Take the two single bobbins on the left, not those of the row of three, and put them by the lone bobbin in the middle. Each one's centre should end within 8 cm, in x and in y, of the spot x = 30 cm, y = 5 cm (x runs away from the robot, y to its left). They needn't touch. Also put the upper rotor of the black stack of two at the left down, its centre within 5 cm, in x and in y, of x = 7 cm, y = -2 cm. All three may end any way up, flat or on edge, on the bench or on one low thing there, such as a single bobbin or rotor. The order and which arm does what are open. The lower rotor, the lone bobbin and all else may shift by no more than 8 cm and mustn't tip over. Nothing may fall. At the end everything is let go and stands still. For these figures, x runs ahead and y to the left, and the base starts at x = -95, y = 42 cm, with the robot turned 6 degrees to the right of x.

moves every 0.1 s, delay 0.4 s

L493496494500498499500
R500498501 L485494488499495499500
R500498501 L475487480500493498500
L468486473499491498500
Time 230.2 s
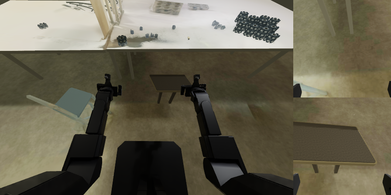C561 R573631347509552585599486498099e578608229 L438633347491555583599515501099e432608230

L458481467499489499500
L454475465500488498500
L449472461500487498500
L447471459500486498500
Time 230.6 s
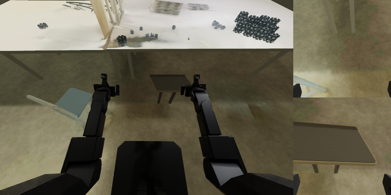C561 R573631347509552585599486498099e578608229 L434629343488557581599512507099e431608226

L447470459500486499500
L448469459500486499500
L448470459500486499500
L448470458500486499500
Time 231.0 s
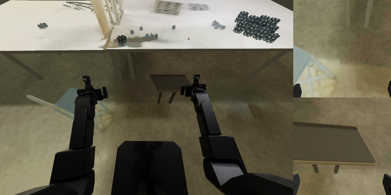C561 R573631347509552585599486498099e578608229 L417622329477560576597508523099e428607216

L448470458499486499500
L448470458499486499500
L448469459499487499500
L448470458499486499500
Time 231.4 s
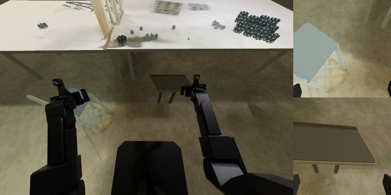C561 R573631347509552585599486498099e578608229 L398612313466563569591504541099e424604206

L449471460499486500500
L454473462499487499500
L459477466499489499500
L464479470499491500500e478481484
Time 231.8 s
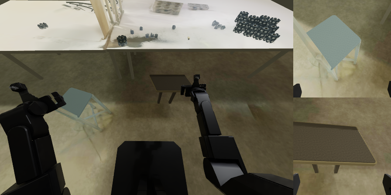C561 R573631347509552585599486498099e578608229 L381603299459567562584501555099e419601200

L471485476499492500500e479481485
L475488479498494501500
L487494489499497500500
L492499494
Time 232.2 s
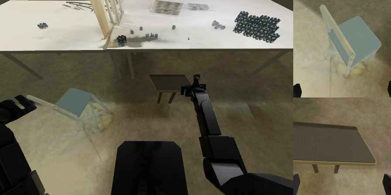C561 R573631347509552585599486498099e578608229 L362592284451570552572499570099e411596195

L496502496
L496502496
L496501496
L496501496
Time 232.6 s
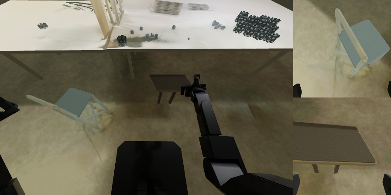C561 R573631347509552585599486498099e578608229 L356587279447570549568500573099e406591192

L496501497
L498500498
hold
hold
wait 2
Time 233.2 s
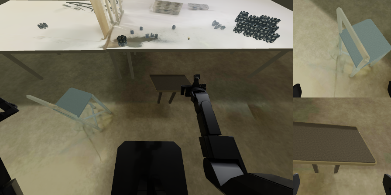C561 R573631347509552585599486498099e578608229 L355588278447570548567500574099e406591191

B505499496
B510498494
B515497492
B519497491
B520496491
B520496491
B520496491
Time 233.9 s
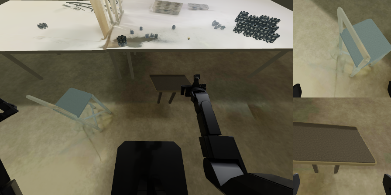C561 R574631347509552585599486497099e578608229 L355588278447570548567501574099e406591192

B520496491
B520496491
B520496491
B520496491
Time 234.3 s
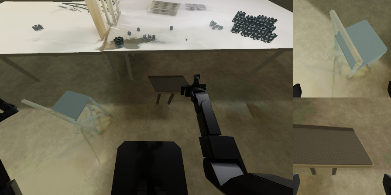C560 R576631350509552585599486497099e581608232 L358588281447570548567500574099e409591194

B520496491
B520496491
B520496491
B520496491
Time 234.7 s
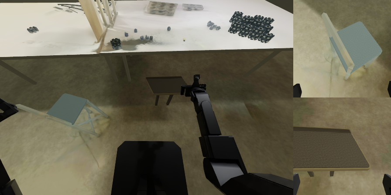C560 R578630354510552585599486497099e582607236 L360587286447570548568500574099e410589199

B520497491
B520497492
B520497491
B520496491
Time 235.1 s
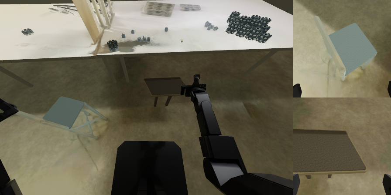C560 R577632350511552585599486496099e579609232 L357589285448570548568500573099e407591197

B520496491
B520496491
B520496491
B521496491
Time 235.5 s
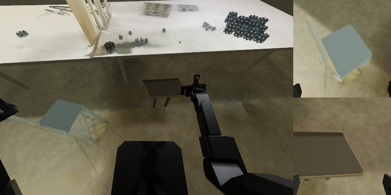C560 R577629350510552585599486497099e580606232 L358586282448570548568500574099e408588195

B521496491
B521496491
B520496491
B520496491
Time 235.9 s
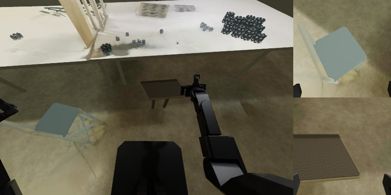C560 R575632349510552585599486497099e579608231 L357588281447570548568500574099e407591194

B520496491
B520496492
B520496492
B520497491
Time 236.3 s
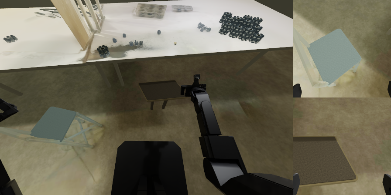C560 R574630350510552585599486497099e579607232 L356587282447570548567500574099e407589195

B520497491
B520497491
B520496491
B520496491
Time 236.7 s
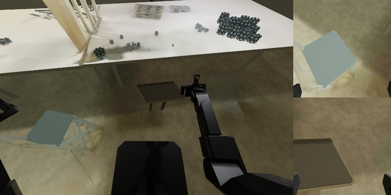C559 R577628353509552585599486498099e582605235 L359585283447570547567500574099e410588196

B520496491
B520496491
B520496491
B520496491
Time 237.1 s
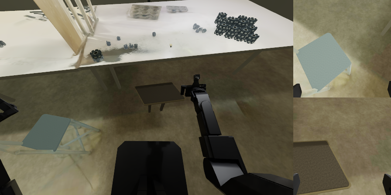C560 R575630349510552585599486497099e580607231 L357587281447570548567500574099e408590194

B520496491
B520496491
B520497491
B521497491
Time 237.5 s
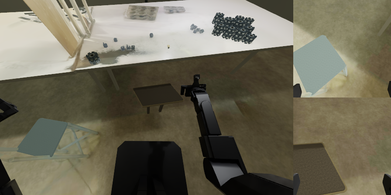C560 R575628353509552585599486497099e579605234 L356585284447570548567500574099e407588197

B521497492
B521496492
B520496491
B520496491
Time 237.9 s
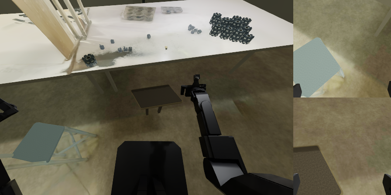C560 R577629352510552585599486497099e582606234 L359586283447570548567500574099e410588196

B520496491
B520496491
B520496491
B520497491
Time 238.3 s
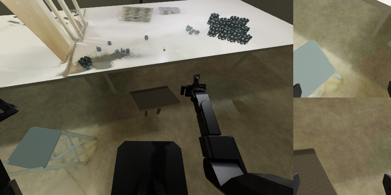C560 R577628351509552585599486498099e582605233 L359585281447570547567500574099e410588195

B520497491
B520497491
B520496491
B520496491
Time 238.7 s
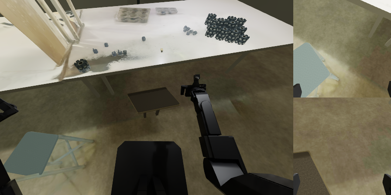C559 R574629351510552585599486497099e578605233 L356585283447570548568500574099e406588196

B520496491
B520496491
B521497491
B521497492
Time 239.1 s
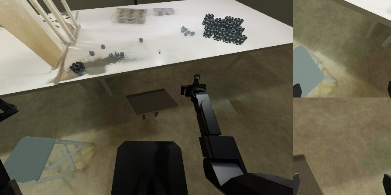C560 R575630348509552585599486498099e581607230 L357587278447570547567500574099e409590191

B521497491
B520496491
B520496491
B520496491
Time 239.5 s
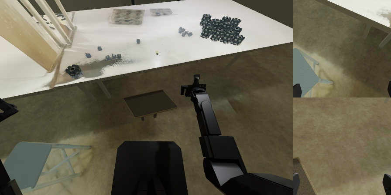C560 R576629350511552585599486496099e579605231 L356585283448570548568500573099e406588196

B520496491
B520497491
B520497491
B520497491
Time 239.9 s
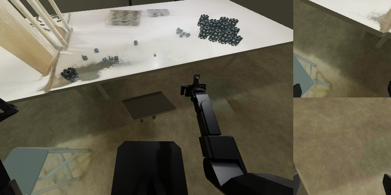C560 R574631349509552585599486498099e579607231 L356587279447570547567500574099e408590192

B520497491
B520496491
B520496491
B521496492
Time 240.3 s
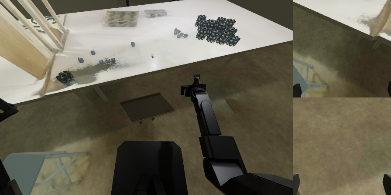C560 R575629351509552585599486498099e580606232 L357586280447570547567500574099e408588194

B521496492
B521497491
B520497491
B520497491
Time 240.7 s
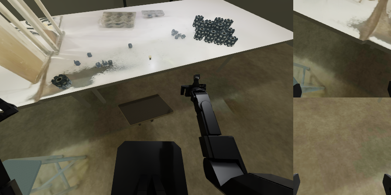C560 R576630351509552585599486497099e581606233 L358586282447570548567500574099e409589195

B520497491
B520496491
B520496491
B520496491
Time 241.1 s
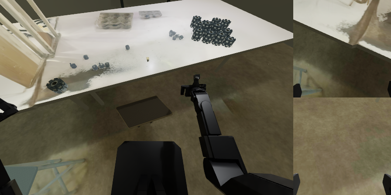C561 R575633345509552585599486498099e580609227 L357589276447570547567500574099e408592189

B520497491
B520497491
B520497491
B521497491
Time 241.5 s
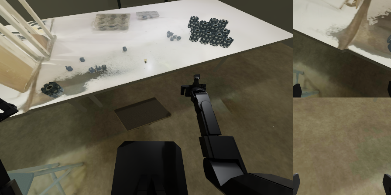C559 R571629350510552585599486497099e575606232 L352586282447570548568500574099e403589195

B521496491
B521496491
B520496492
B520497492
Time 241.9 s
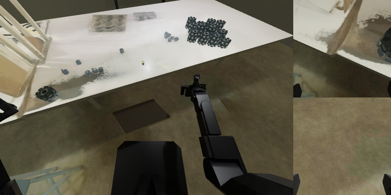C560 R575631349509552585599486498099e579608231 L356588280447570547567500574099e407591193

B520497491
B520497491
B520497491
B520497491
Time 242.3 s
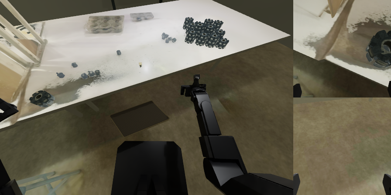C560 R576629346509552585599486498099e581605228 L358586276447570547567500574099e409588190

B520497491
B520496491
B520496491
B521496491
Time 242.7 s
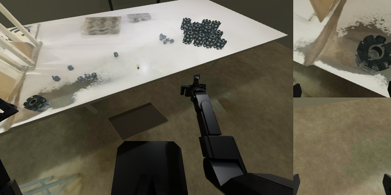C560 R576629349510552585599486497099e581606231 L358586280447570548567500574099e409589193

B521497491
B516498494
B511499497
B506499499
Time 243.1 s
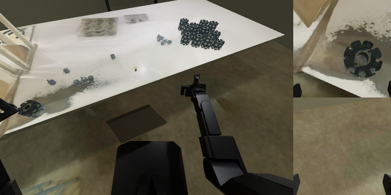C560 R577630350510552585599486497099e580607232 L358587283447570548568500574099e408590195

hold
hold
hold
hold
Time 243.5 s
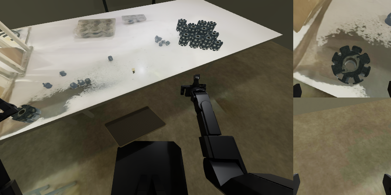C560 R575632348510552585599486497099e579608230 L356588280447570548568500574099e407591193

L497503503499504499500
L495506505499508499500
L489511503497512499500
L487517501495514498500e479474481
L484520498494514498500e478472482
L487522499493516499500
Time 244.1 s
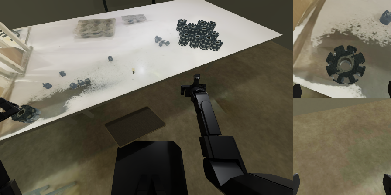C560 R575632348510552585599486497099e579608230 L357589282451571551572499570099e406590193

L489520497495512498500
L491518494495510498500
L492512495497506499500
L493509494498503499500
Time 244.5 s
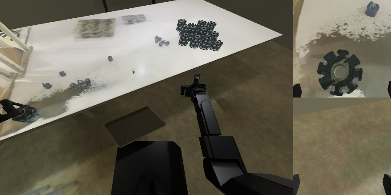C560 R575632348510552585599486497099e579608230 L355594286466573559587500550099e399582188

L496506496
L495503495
L497501497
L497500497
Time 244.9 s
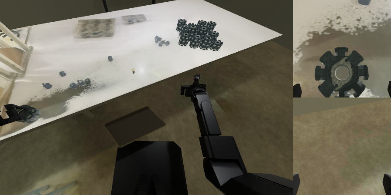C560 R575632348510552585599486497099e579608230 L354599286476576560593500537099e395578186

L497500497
L497500497
L498500498
hold
hold
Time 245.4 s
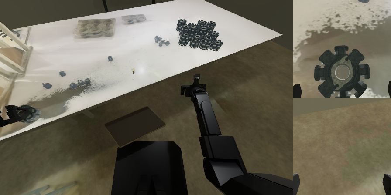C560 R575632348510552585599486497099e579608230 L353600286477576560593500536099e395577186

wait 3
L499505503
L497509506
L496516510
L497520514
L498517516
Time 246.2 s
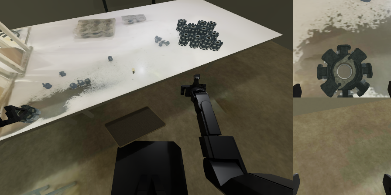C560 R575632348510552585599486497099e579608230 L352600285477576560593500537099e395577186

L498513514
L499507511
L501504509
L502501508500500501491
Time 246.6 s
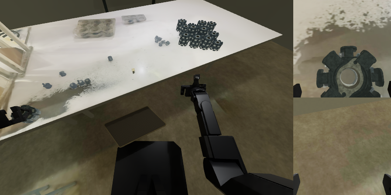C560 R575632348510552585599486497099e579608230 L350606287476577559593500537099e394577187

L502500507500501501491
L503498507501501500482
L502498507501500500482
L502498507501501500482
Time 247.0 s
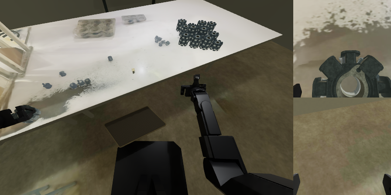C560 R575632348510552585599486497099e579608230 L349609289476577559593500537097e394578189

L503498507501501500482
L501498505501500500491
L501498504501500500491
L501499502501501500491
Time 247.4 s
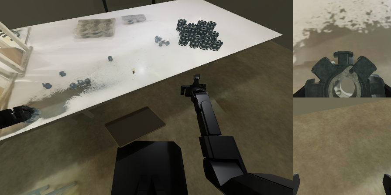C560 R575632348510552585599486497099e579608230 L350609289476577559593500537076e393578190

hold
hold
hold
L500493500
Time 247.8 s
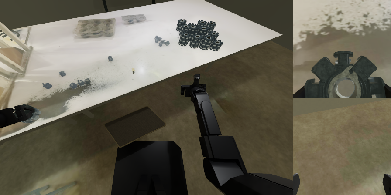C560 R575632348510552585599486497099e579608230 L350609291477577559593500537076e393578191

L500488500
L501479501
L503469503
L509466508502502503490
L514469510502503503490
L525477514502505502490
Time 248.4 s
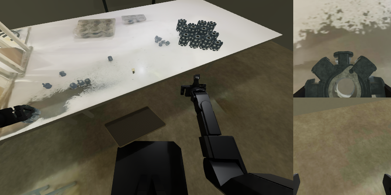C560 R575632348510552585599486497099e579608230 L350609290478579558593499537076e393578191

L532482519502506501490
L544488524502507501490
L551493526502508501490
L560496529502509500490
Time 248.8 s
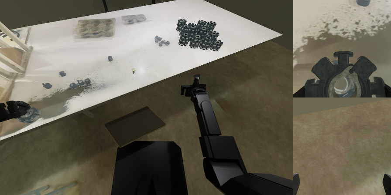C560 R575632348510552585599486497099e579608230 L353601291477579557593500537076e392577191

L566500529502509499490
L571501531502510498490e504514525
L572499532502510498490e502512530
L572498532502511500490
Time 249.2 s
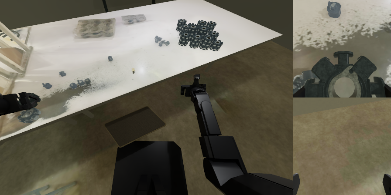C560 R575632348510552585599486497099e579608230 L368595300480578559596502529076e391579197

L572495533503511499490
L575498532502511497490
L574499532502510498490e514514547
L574498532502510498490e515512550
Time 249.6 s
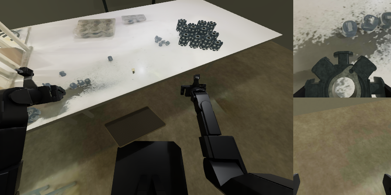C560 R575632348510552585599486497099e579608230 L390597310486579560598501521076e392584206

L573498530501511499490
L574498531502510497490
L573501532500510496490
L569506531499509497490e532507548
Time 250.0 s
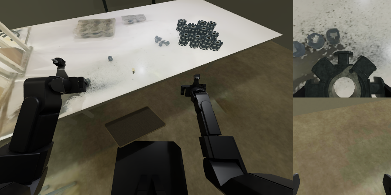C560 R575632348510552585599486497099e579608230 L418596324493578562600503508076e398590226

L566507531500508498490e531504544
L561513526500508499490
L559517524499507498490
L550523519498506498490
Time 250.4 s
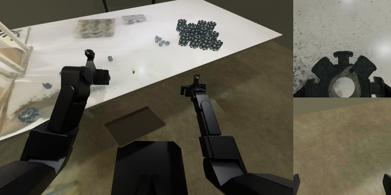C560 R575632348510552585599486497099e579608230 L445595335502577564600502495076e408595245

L543522518499505499490
L532525512499504499490
L529526509499504499490
L520526504e510503503
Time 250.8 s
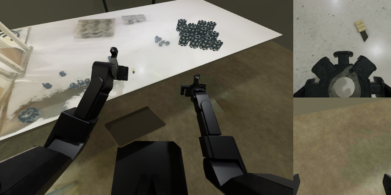C560 R575632348510552585599486497099e579608230 L463599345507577564599501487076e418596257

L517524501e508503500
L512517499
L510511498
L512507497499501497524
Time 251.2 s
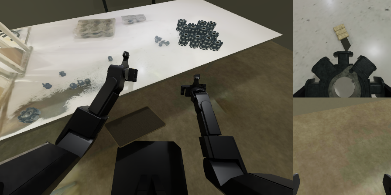C560 R575632348510552585599486497099e579608230 L474608351510576564598502482076e426598261

L512505496499501497524
L512504495499502498518
L511504495499502498500
L511504496
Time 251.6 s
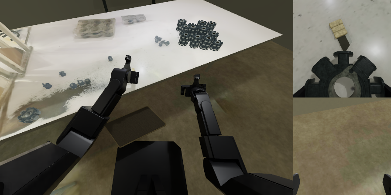C560 R575632348510552585599486497099e579608230 L475615352509577564598503482076e426598261

L510504495498501498500
L509504495
L505503496
L502504497
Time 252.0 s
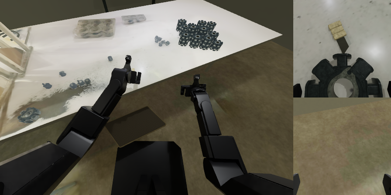C560 R575632348510552585599486497099e579608230 L476615353510576564598503482098e427598261

L502503498
L501501499
hold
L503492499
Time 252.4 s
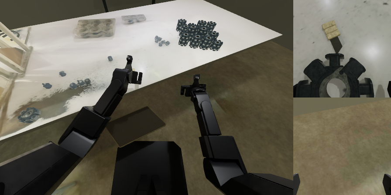C560 R575632348510552585599486497099e579608230 L478615352511576564598501481098e428598261

L505484499
L504469501
L501460504503500500500
L491455509505498500491
L482456511506497500491
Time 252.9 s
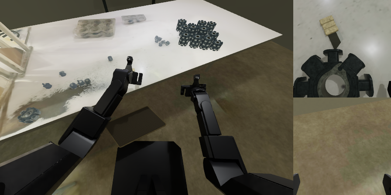C560 R575632348510552585599486497099e579608230 L478616351512578561598501481098e428598261

L467470509505495501486
L453478510504492501492
L437486509502490502500e462485496
L433489508502490502500e459484492
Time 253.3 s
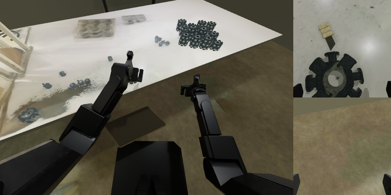C560 R575632348510552585599486497099e579608230 L480606349513579560598499480092e428597264

L423489508503488503500
L422490507503487502500
L419495504501487502500
L416499502500487502500
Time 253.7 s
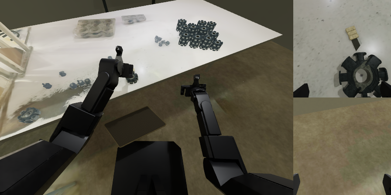C560 R575632348510552585599486497099e579608230 L466602350509579561599498488081e420594262

L412499502500485503500
L412499501499485503500
L415499501499486502500e469479488
L413499501499485502500
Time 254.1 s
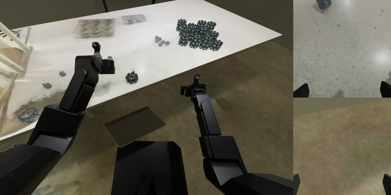C560 R575632348510552585599486497099e579608230 L440598353500576565600497502081e408590258

L413498500499486503500
L417497501499486502500
L422496501500487502500
L428495502501488502500
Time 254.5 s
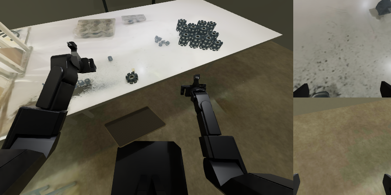C560 R575632348510552585599486497099e579608230 L415599355492576564599497516081e399585253

L436496503501489502500
L444499503501490501500
L455501501500492501500
L463501500500493501500
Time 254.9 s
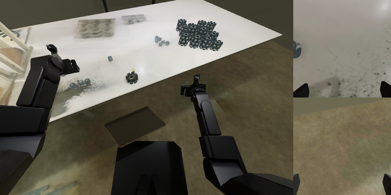C560 R575632348510552585599486497099e579608230 L385603355480578560594499533081e391579250

L472496501502495501500
L478493501502496501500
L482489501502497501500
L485487502
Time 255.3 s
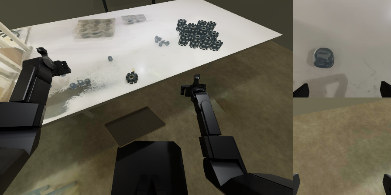C560 R575632348510552585599486497099e579608230 L370607356474578557591500541081e390576251

L487485503502498501500
L487484503502498502500
L487485503502498502500
L487485502
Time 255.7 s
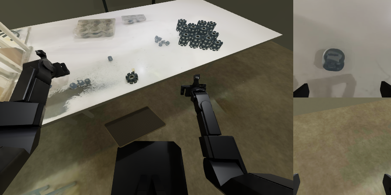C560 R575632348510552585599486497099e579608230 L367610355473578556590500543081e390576252

L489488501
L493493500
L498498500
hold
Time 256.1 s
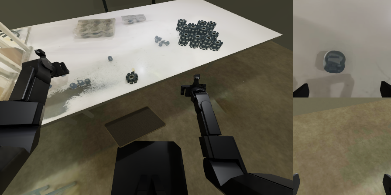C560 R575632348510552585599486497099e579608230 L366609356473578557590499544081e389576252

hold
hold
L496503503
L494508505
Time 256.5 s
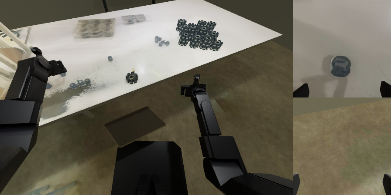C560 R575632348510552585599486497099e579608230 L364606356472577557590500545081e389575252

L492515508
L494521510
L497524510
L501525510
L507523509498501498495
L511519507498502498495
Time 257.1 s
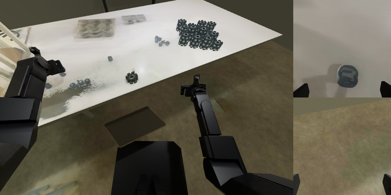C560 R575632348510552585599486497099e579608230 L361607358470576558589500545081e389574254

L512514505499502499492
L511510504499501499492
L513509504499502499492
L514508505499502499492
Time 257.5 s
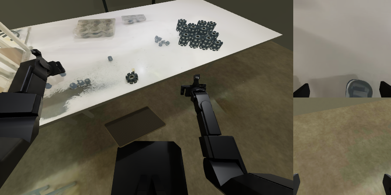C560 R575632348510552585599486497099e579608230 L355612362470576558589500547078e389572259

L513508504499502499492
L514508504499502499492
L510507502499501499492
L505503501500501499492
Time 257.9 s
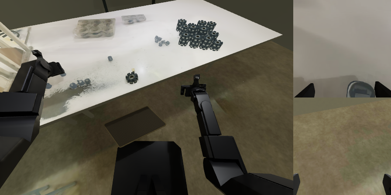C560 R575632348510552585599486497099e579608230 L355613362469576558588500547068e390572259

L502501500500501500492
L501501500500500500492
L500501500500500500492
L501501500500500500492
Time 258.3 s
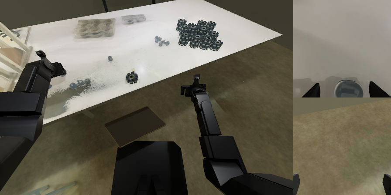C560 R575632348510552585599486497099e579608230 L358615363471576558589500545054e391573260

L501501499500500500492
L501501500500500500492
L501501500500500500492
L501501500500500500492
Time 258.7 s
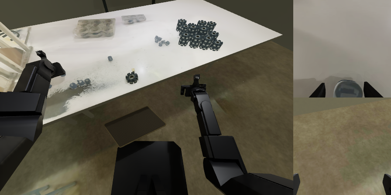C560 R575632348510552585599486497099e579608230 L358615363471576558589500545042e391573260

L501501499500500500492
L501501500500500500495
L500500500500500500495
L500500500500500500506
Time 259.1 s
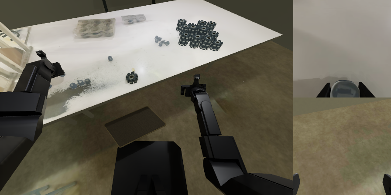C560 R575632348510552585599486497099e579608230 L358615363471576558589500545031e391573260

hold
hold
hold
L500493500
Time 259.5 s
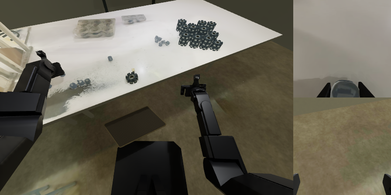C560 R575632348510552585599486497099e579608230 L358615363471576558589500545031e391573260

L500486500
L501473502
L500463502
L503461504502502502500
L504460505503503502500
L509465508503503503500
L517469512503503503500
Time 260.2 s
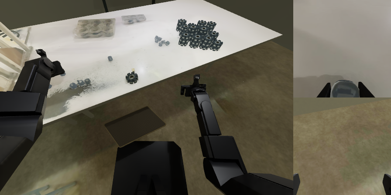C560 R575632348510552585599486497099e579608230 L361612363473578556589499545031e391573260

L531479516503506502500
L543486519503508501500
L557493522501509500500
L562492525502510500500
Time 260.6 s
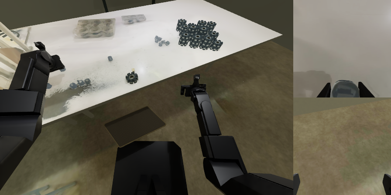C560 R575632348510552585599486497099e579608230 L367604364475578557591499541031e391573260

L563488526503510500500
L562489525502510500500
L564490525502510500500
L564491525502510500500
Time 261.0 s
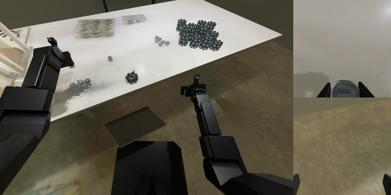C560 R575632348510552585599486497099e579608230 L384602370480578559595500532031e395575265

L562493524502510500500
L558497523501509501500e531503523
L551503521501508500500e530503521
L549511519500507498500
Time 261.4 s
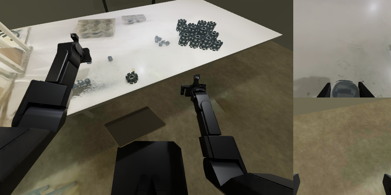C560 R575632348510552585599486497099e579608230 L410601379488578562598500520031e405577273

L536515514499506500500
L530516513499505501500
L520518510
L515519508499502500500
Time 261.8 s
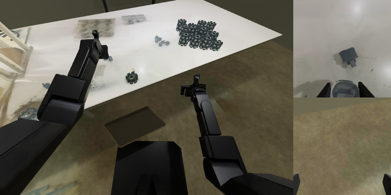C560 R575632348510552585599486497099e579608230 L434602387496576565600499506031e417579281

L507519505
L501517504
L499510503
L499506502
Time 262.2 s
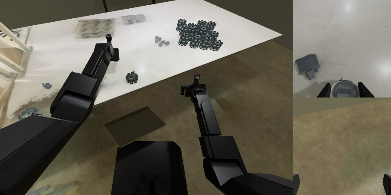C560 R575632348510552585599486497099e579608230 L447609391501577564600499500031e424579285

L498503502500500500523
L498503500499500500523
L498501500499500500514
L498500501
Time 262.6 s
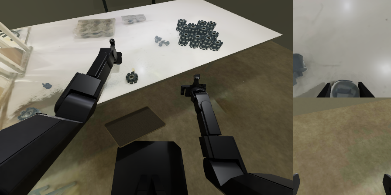C560 R575632348510552585599486497099e579608230 L449615392501577564600499499031e427580286

L498500501
L498500501
L498498501
L498498501
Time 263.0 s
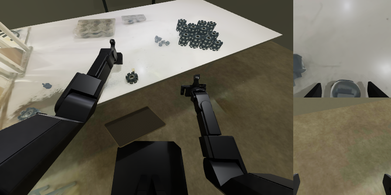C560 R575632348510552585599486497099e579608230 L449616392501577564600499499052e427580286

L498497502
L498498501
L498500500
L498500500
L498500499
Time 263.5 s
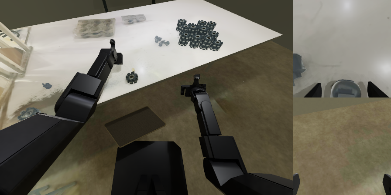C560 R575632348510552585599486497099e579608230 L449616392501577564600499499052e427580286

L498500500
hold
L499492500
L499483500
L498470501
L495458502503500501500
L486458499504498501529
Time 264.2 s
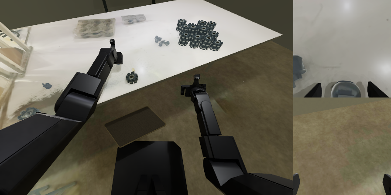C560 R575632348510552585599486497099e579608230 L449616392501577563600499499052e427579287

L479463495504497501529
L471476488503495501517
L464485483502494501500
L455497474501493501500
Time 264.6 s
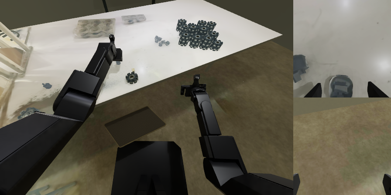C560 R575632348510552585599486497099e579608230 L450610391502579561600499498052e426578287

L449505467500491501500
L442505462500490501500
L440500462501490500500
L436498461501489500500
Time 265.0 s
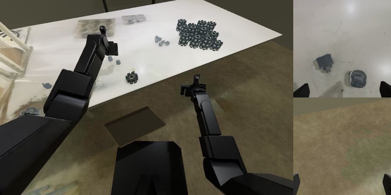C560 R575632348510552585599486497099e579608230 L442597388499577564600500503080e420577285

L434498459501488501500
L434499458501489501500
L435499457501489501500
L434499457500488502500
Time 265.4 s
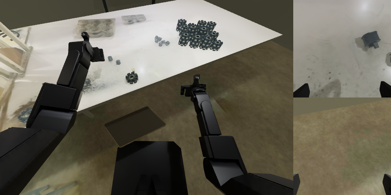C560 R575632348510552585599486497099e579608230 L422599376491577563599500515080e409581273

L435498458500489502500
L436498459500489502500
L437498459500489502500e483495464
L443501462500490501500e488496468
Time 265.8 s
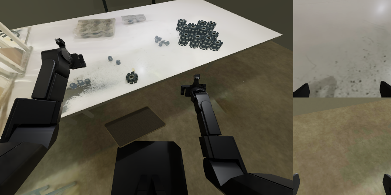C560 R575632348510552585599486497099e579608230 L398599361481577561595499530080e398582258

L448504465500490500500
L454509468499491501500
L458513471498492502500
L468516477498494501500
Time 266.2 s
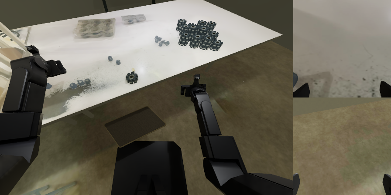C560 R575632348510552585599486497099e579608230 L371599346471577558589499545080e389580243

L474515481498496500500
L481512485498497501500
L485508488499497501500
L490504491
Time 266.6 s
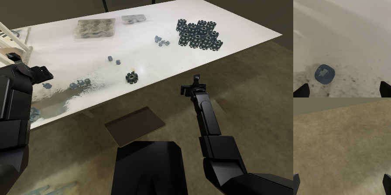C560 R575632348510552585599486497099e579608230 L358601337466576556585499553080e387579236

L493503492
L494503493
L494502493
L495502493
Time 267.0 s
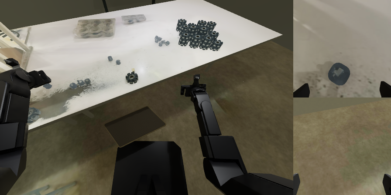C560 R575632348510552585599486497099e579608230 L352605334464576554583499556080e387579233

L495502493
L496501495
L497499498
L497498499
L498499499
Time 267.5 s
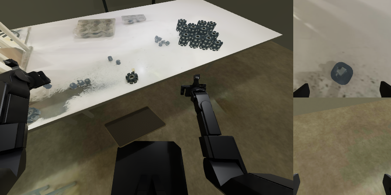C560 R575632348510552585599486497099e579608230 L351606333464576554583499556080e387579233

hold
hold
hold
L499504503
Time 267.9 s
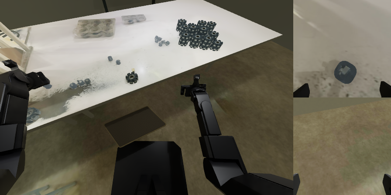C560 R575632348510552585599486497099e579608230 L350606332464576553582500557080e386579232

L498509505
L497515509
L498519512
L501517515
L502517514
L506515512499501498495
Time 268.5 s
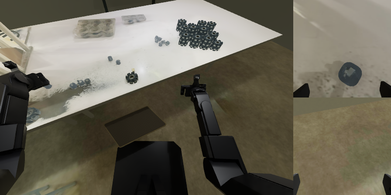C560 R575632348510552585599486497099e579608230 L348608332462576553582501557080e386579232

L508514511499501498495
L510508510500501498492
L510505509501501498492
L511503509501501499492
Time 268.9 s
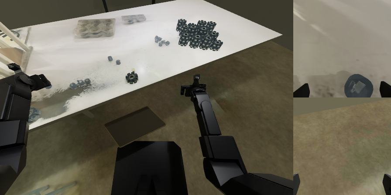C560 R575632348510552585599486497099e579608230 L345613335462576552582502558080e386578235

L511503508501501499492
L511503509501501499492
L511503509501501498492
L509502507501501499492
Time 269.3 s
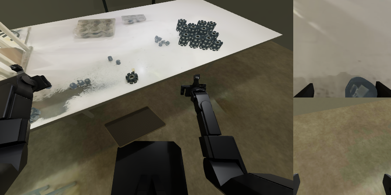C560 R575632348510552585599486497099e579608230 L344615335462577552582502558070e386578236

L503500503500500500492
L502500502500500500492
L501499502501500500492
L501500501500500500492
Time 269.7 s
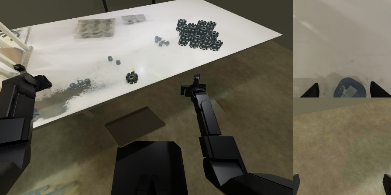C560 R575632348510552585599486497099e579608230 L346615337463577553582500557056e387579237

L501500500500500500492
L500500500500500500492
L501500501500500500492
L500500500500500500492
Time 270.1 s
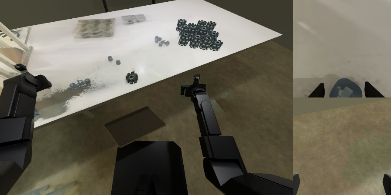C560 R575632348510552585599486497099e579608230 L347616337463577553582500557044e388579238

L500500500500500500492
L500500500500500500495
L500500500500501500495
L500500500500501500506
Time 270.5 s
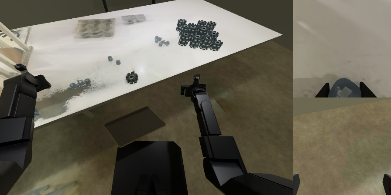C560 R575632348510552585599486497099e579608230 L347616337463577553582500557034e388579238

hold
hold
hold
L499493499
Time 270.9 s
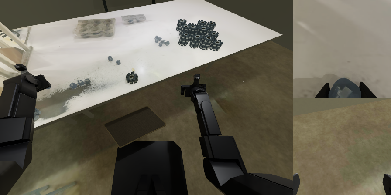C560 R575632348510552585599486497099e579608230 L347616337463577553582500557033e388579238

L499485499
L500474500
L499463503
L502457508503502503500
L505456511503503503500
L516466516503504502500
L523475519502505503500
L534484524502507502500
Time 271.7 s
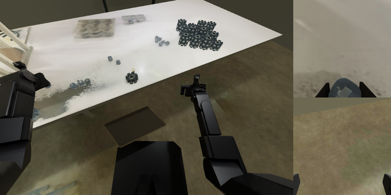C560 R575632348510552585599486497099e579608230 L350613337466579550583500556033e387579238

L543490529502509501500
L555497533502510500500
L559497535502511500500
L562496537501511499500
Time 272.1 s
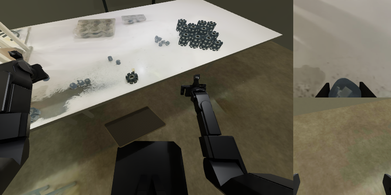C560 R575632348510552585599486497099e579608230 L355602341466578553585501553033e386577241

L561494538501511500500
L563494539502511500500
L561497536501511499500
L559502535501511499500
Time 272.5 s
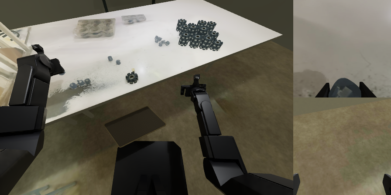C560 R575632348510552585599486497099e579608230 L374601352472577557591501542033e391580249

L555506533500509500500
L551512530499508500500
L548513529499509499500
L538517523499507500500
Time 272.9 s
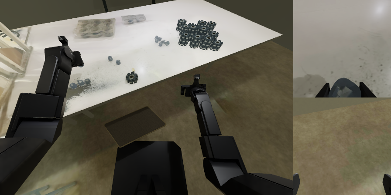C560 R575632348510552585599486497099e579608230 L401599368483576562597500526033e401581263

L531519519499505500500e523502517
L524523513499504500500e520504511
L519524511
L508521506499501500500
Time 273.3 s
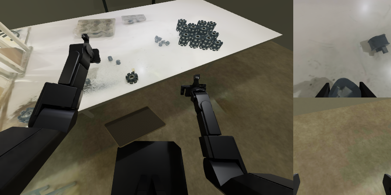C560 R575632348510552585599486497099e579608230 L420602379491576564599500515033e410582273

L504519504
L502513502
L503509501
L503503501500500499523
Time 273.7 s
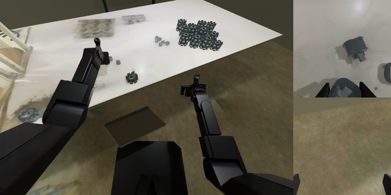C560 R575632348510552585599486497099e579608230 L430610385494576565600500509033e418583278

L503503501499500499523
L502501501499500500515
L502499501
L503498502
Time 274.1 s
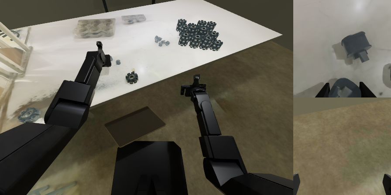C560 R575632348510552585599486497099e579608230 L431616386494576564600500508037e419583278

L503499501
L502499501
hold
hold
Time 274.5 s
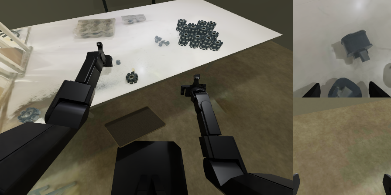C560 R575632348510552585599486497099e579608230 L431616386494577564600500509055e419583278

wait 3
L501495495
L501489491
L502480485
L499477479
L495476471
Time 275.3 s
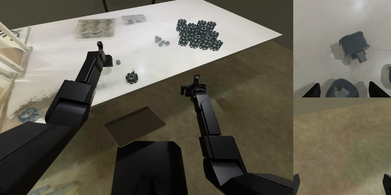C560 R575632348510552585599486497099e579608230 L431616386495577563600500508055e420583278

L489470468
L488467472503499501500
L491469477503500501500
L492478480
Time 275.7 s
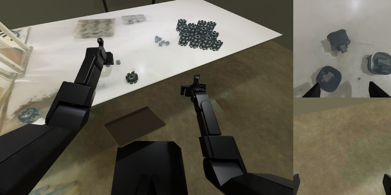C560 R575632348510552585599486497099e579608230 L436608381497578563600499507055e419585276

L490484482
L489493487
L488499492
L487503494
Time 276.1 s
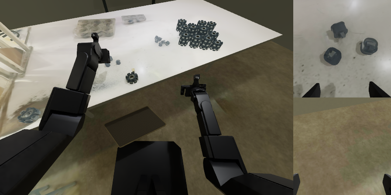C560 R575632348510552585599486497099e579608230 L436597372497577563600499506055e415586272

L487504494
L490503495
L496501498
hold
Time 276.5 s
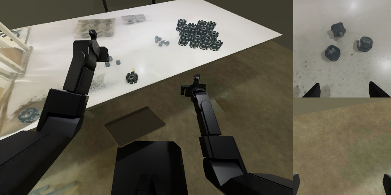C560 R575632348510552585599486497099e579608230 L437593369497577564600499506055e414586270

hold
hold
hold
hold
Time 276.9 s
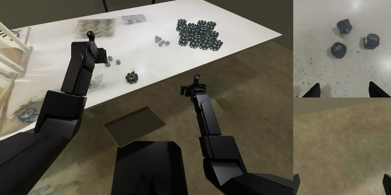C560 R575632348510552585599486497099e579608230 L434594368496577564600500507055e413587269

hold
hold
hold
hold
hold
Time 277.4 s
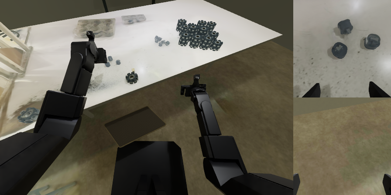C560 R575632348510552585599486497099e579608230 L434594368495577564600500507055e412586269

hold
hold
hold
hold
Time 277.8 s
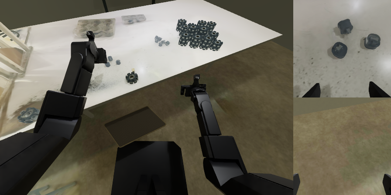C560 R575632348510552585599486497099e579608230 L434594368495577564600500507055e412586269

hold
hold
hold
hold
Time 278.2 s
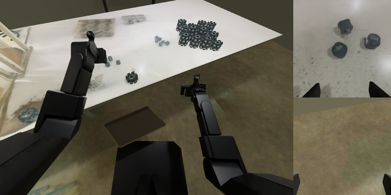C560 R575632348510552585599486497099e579608230 L434594368495577564600500507055e412586269

done
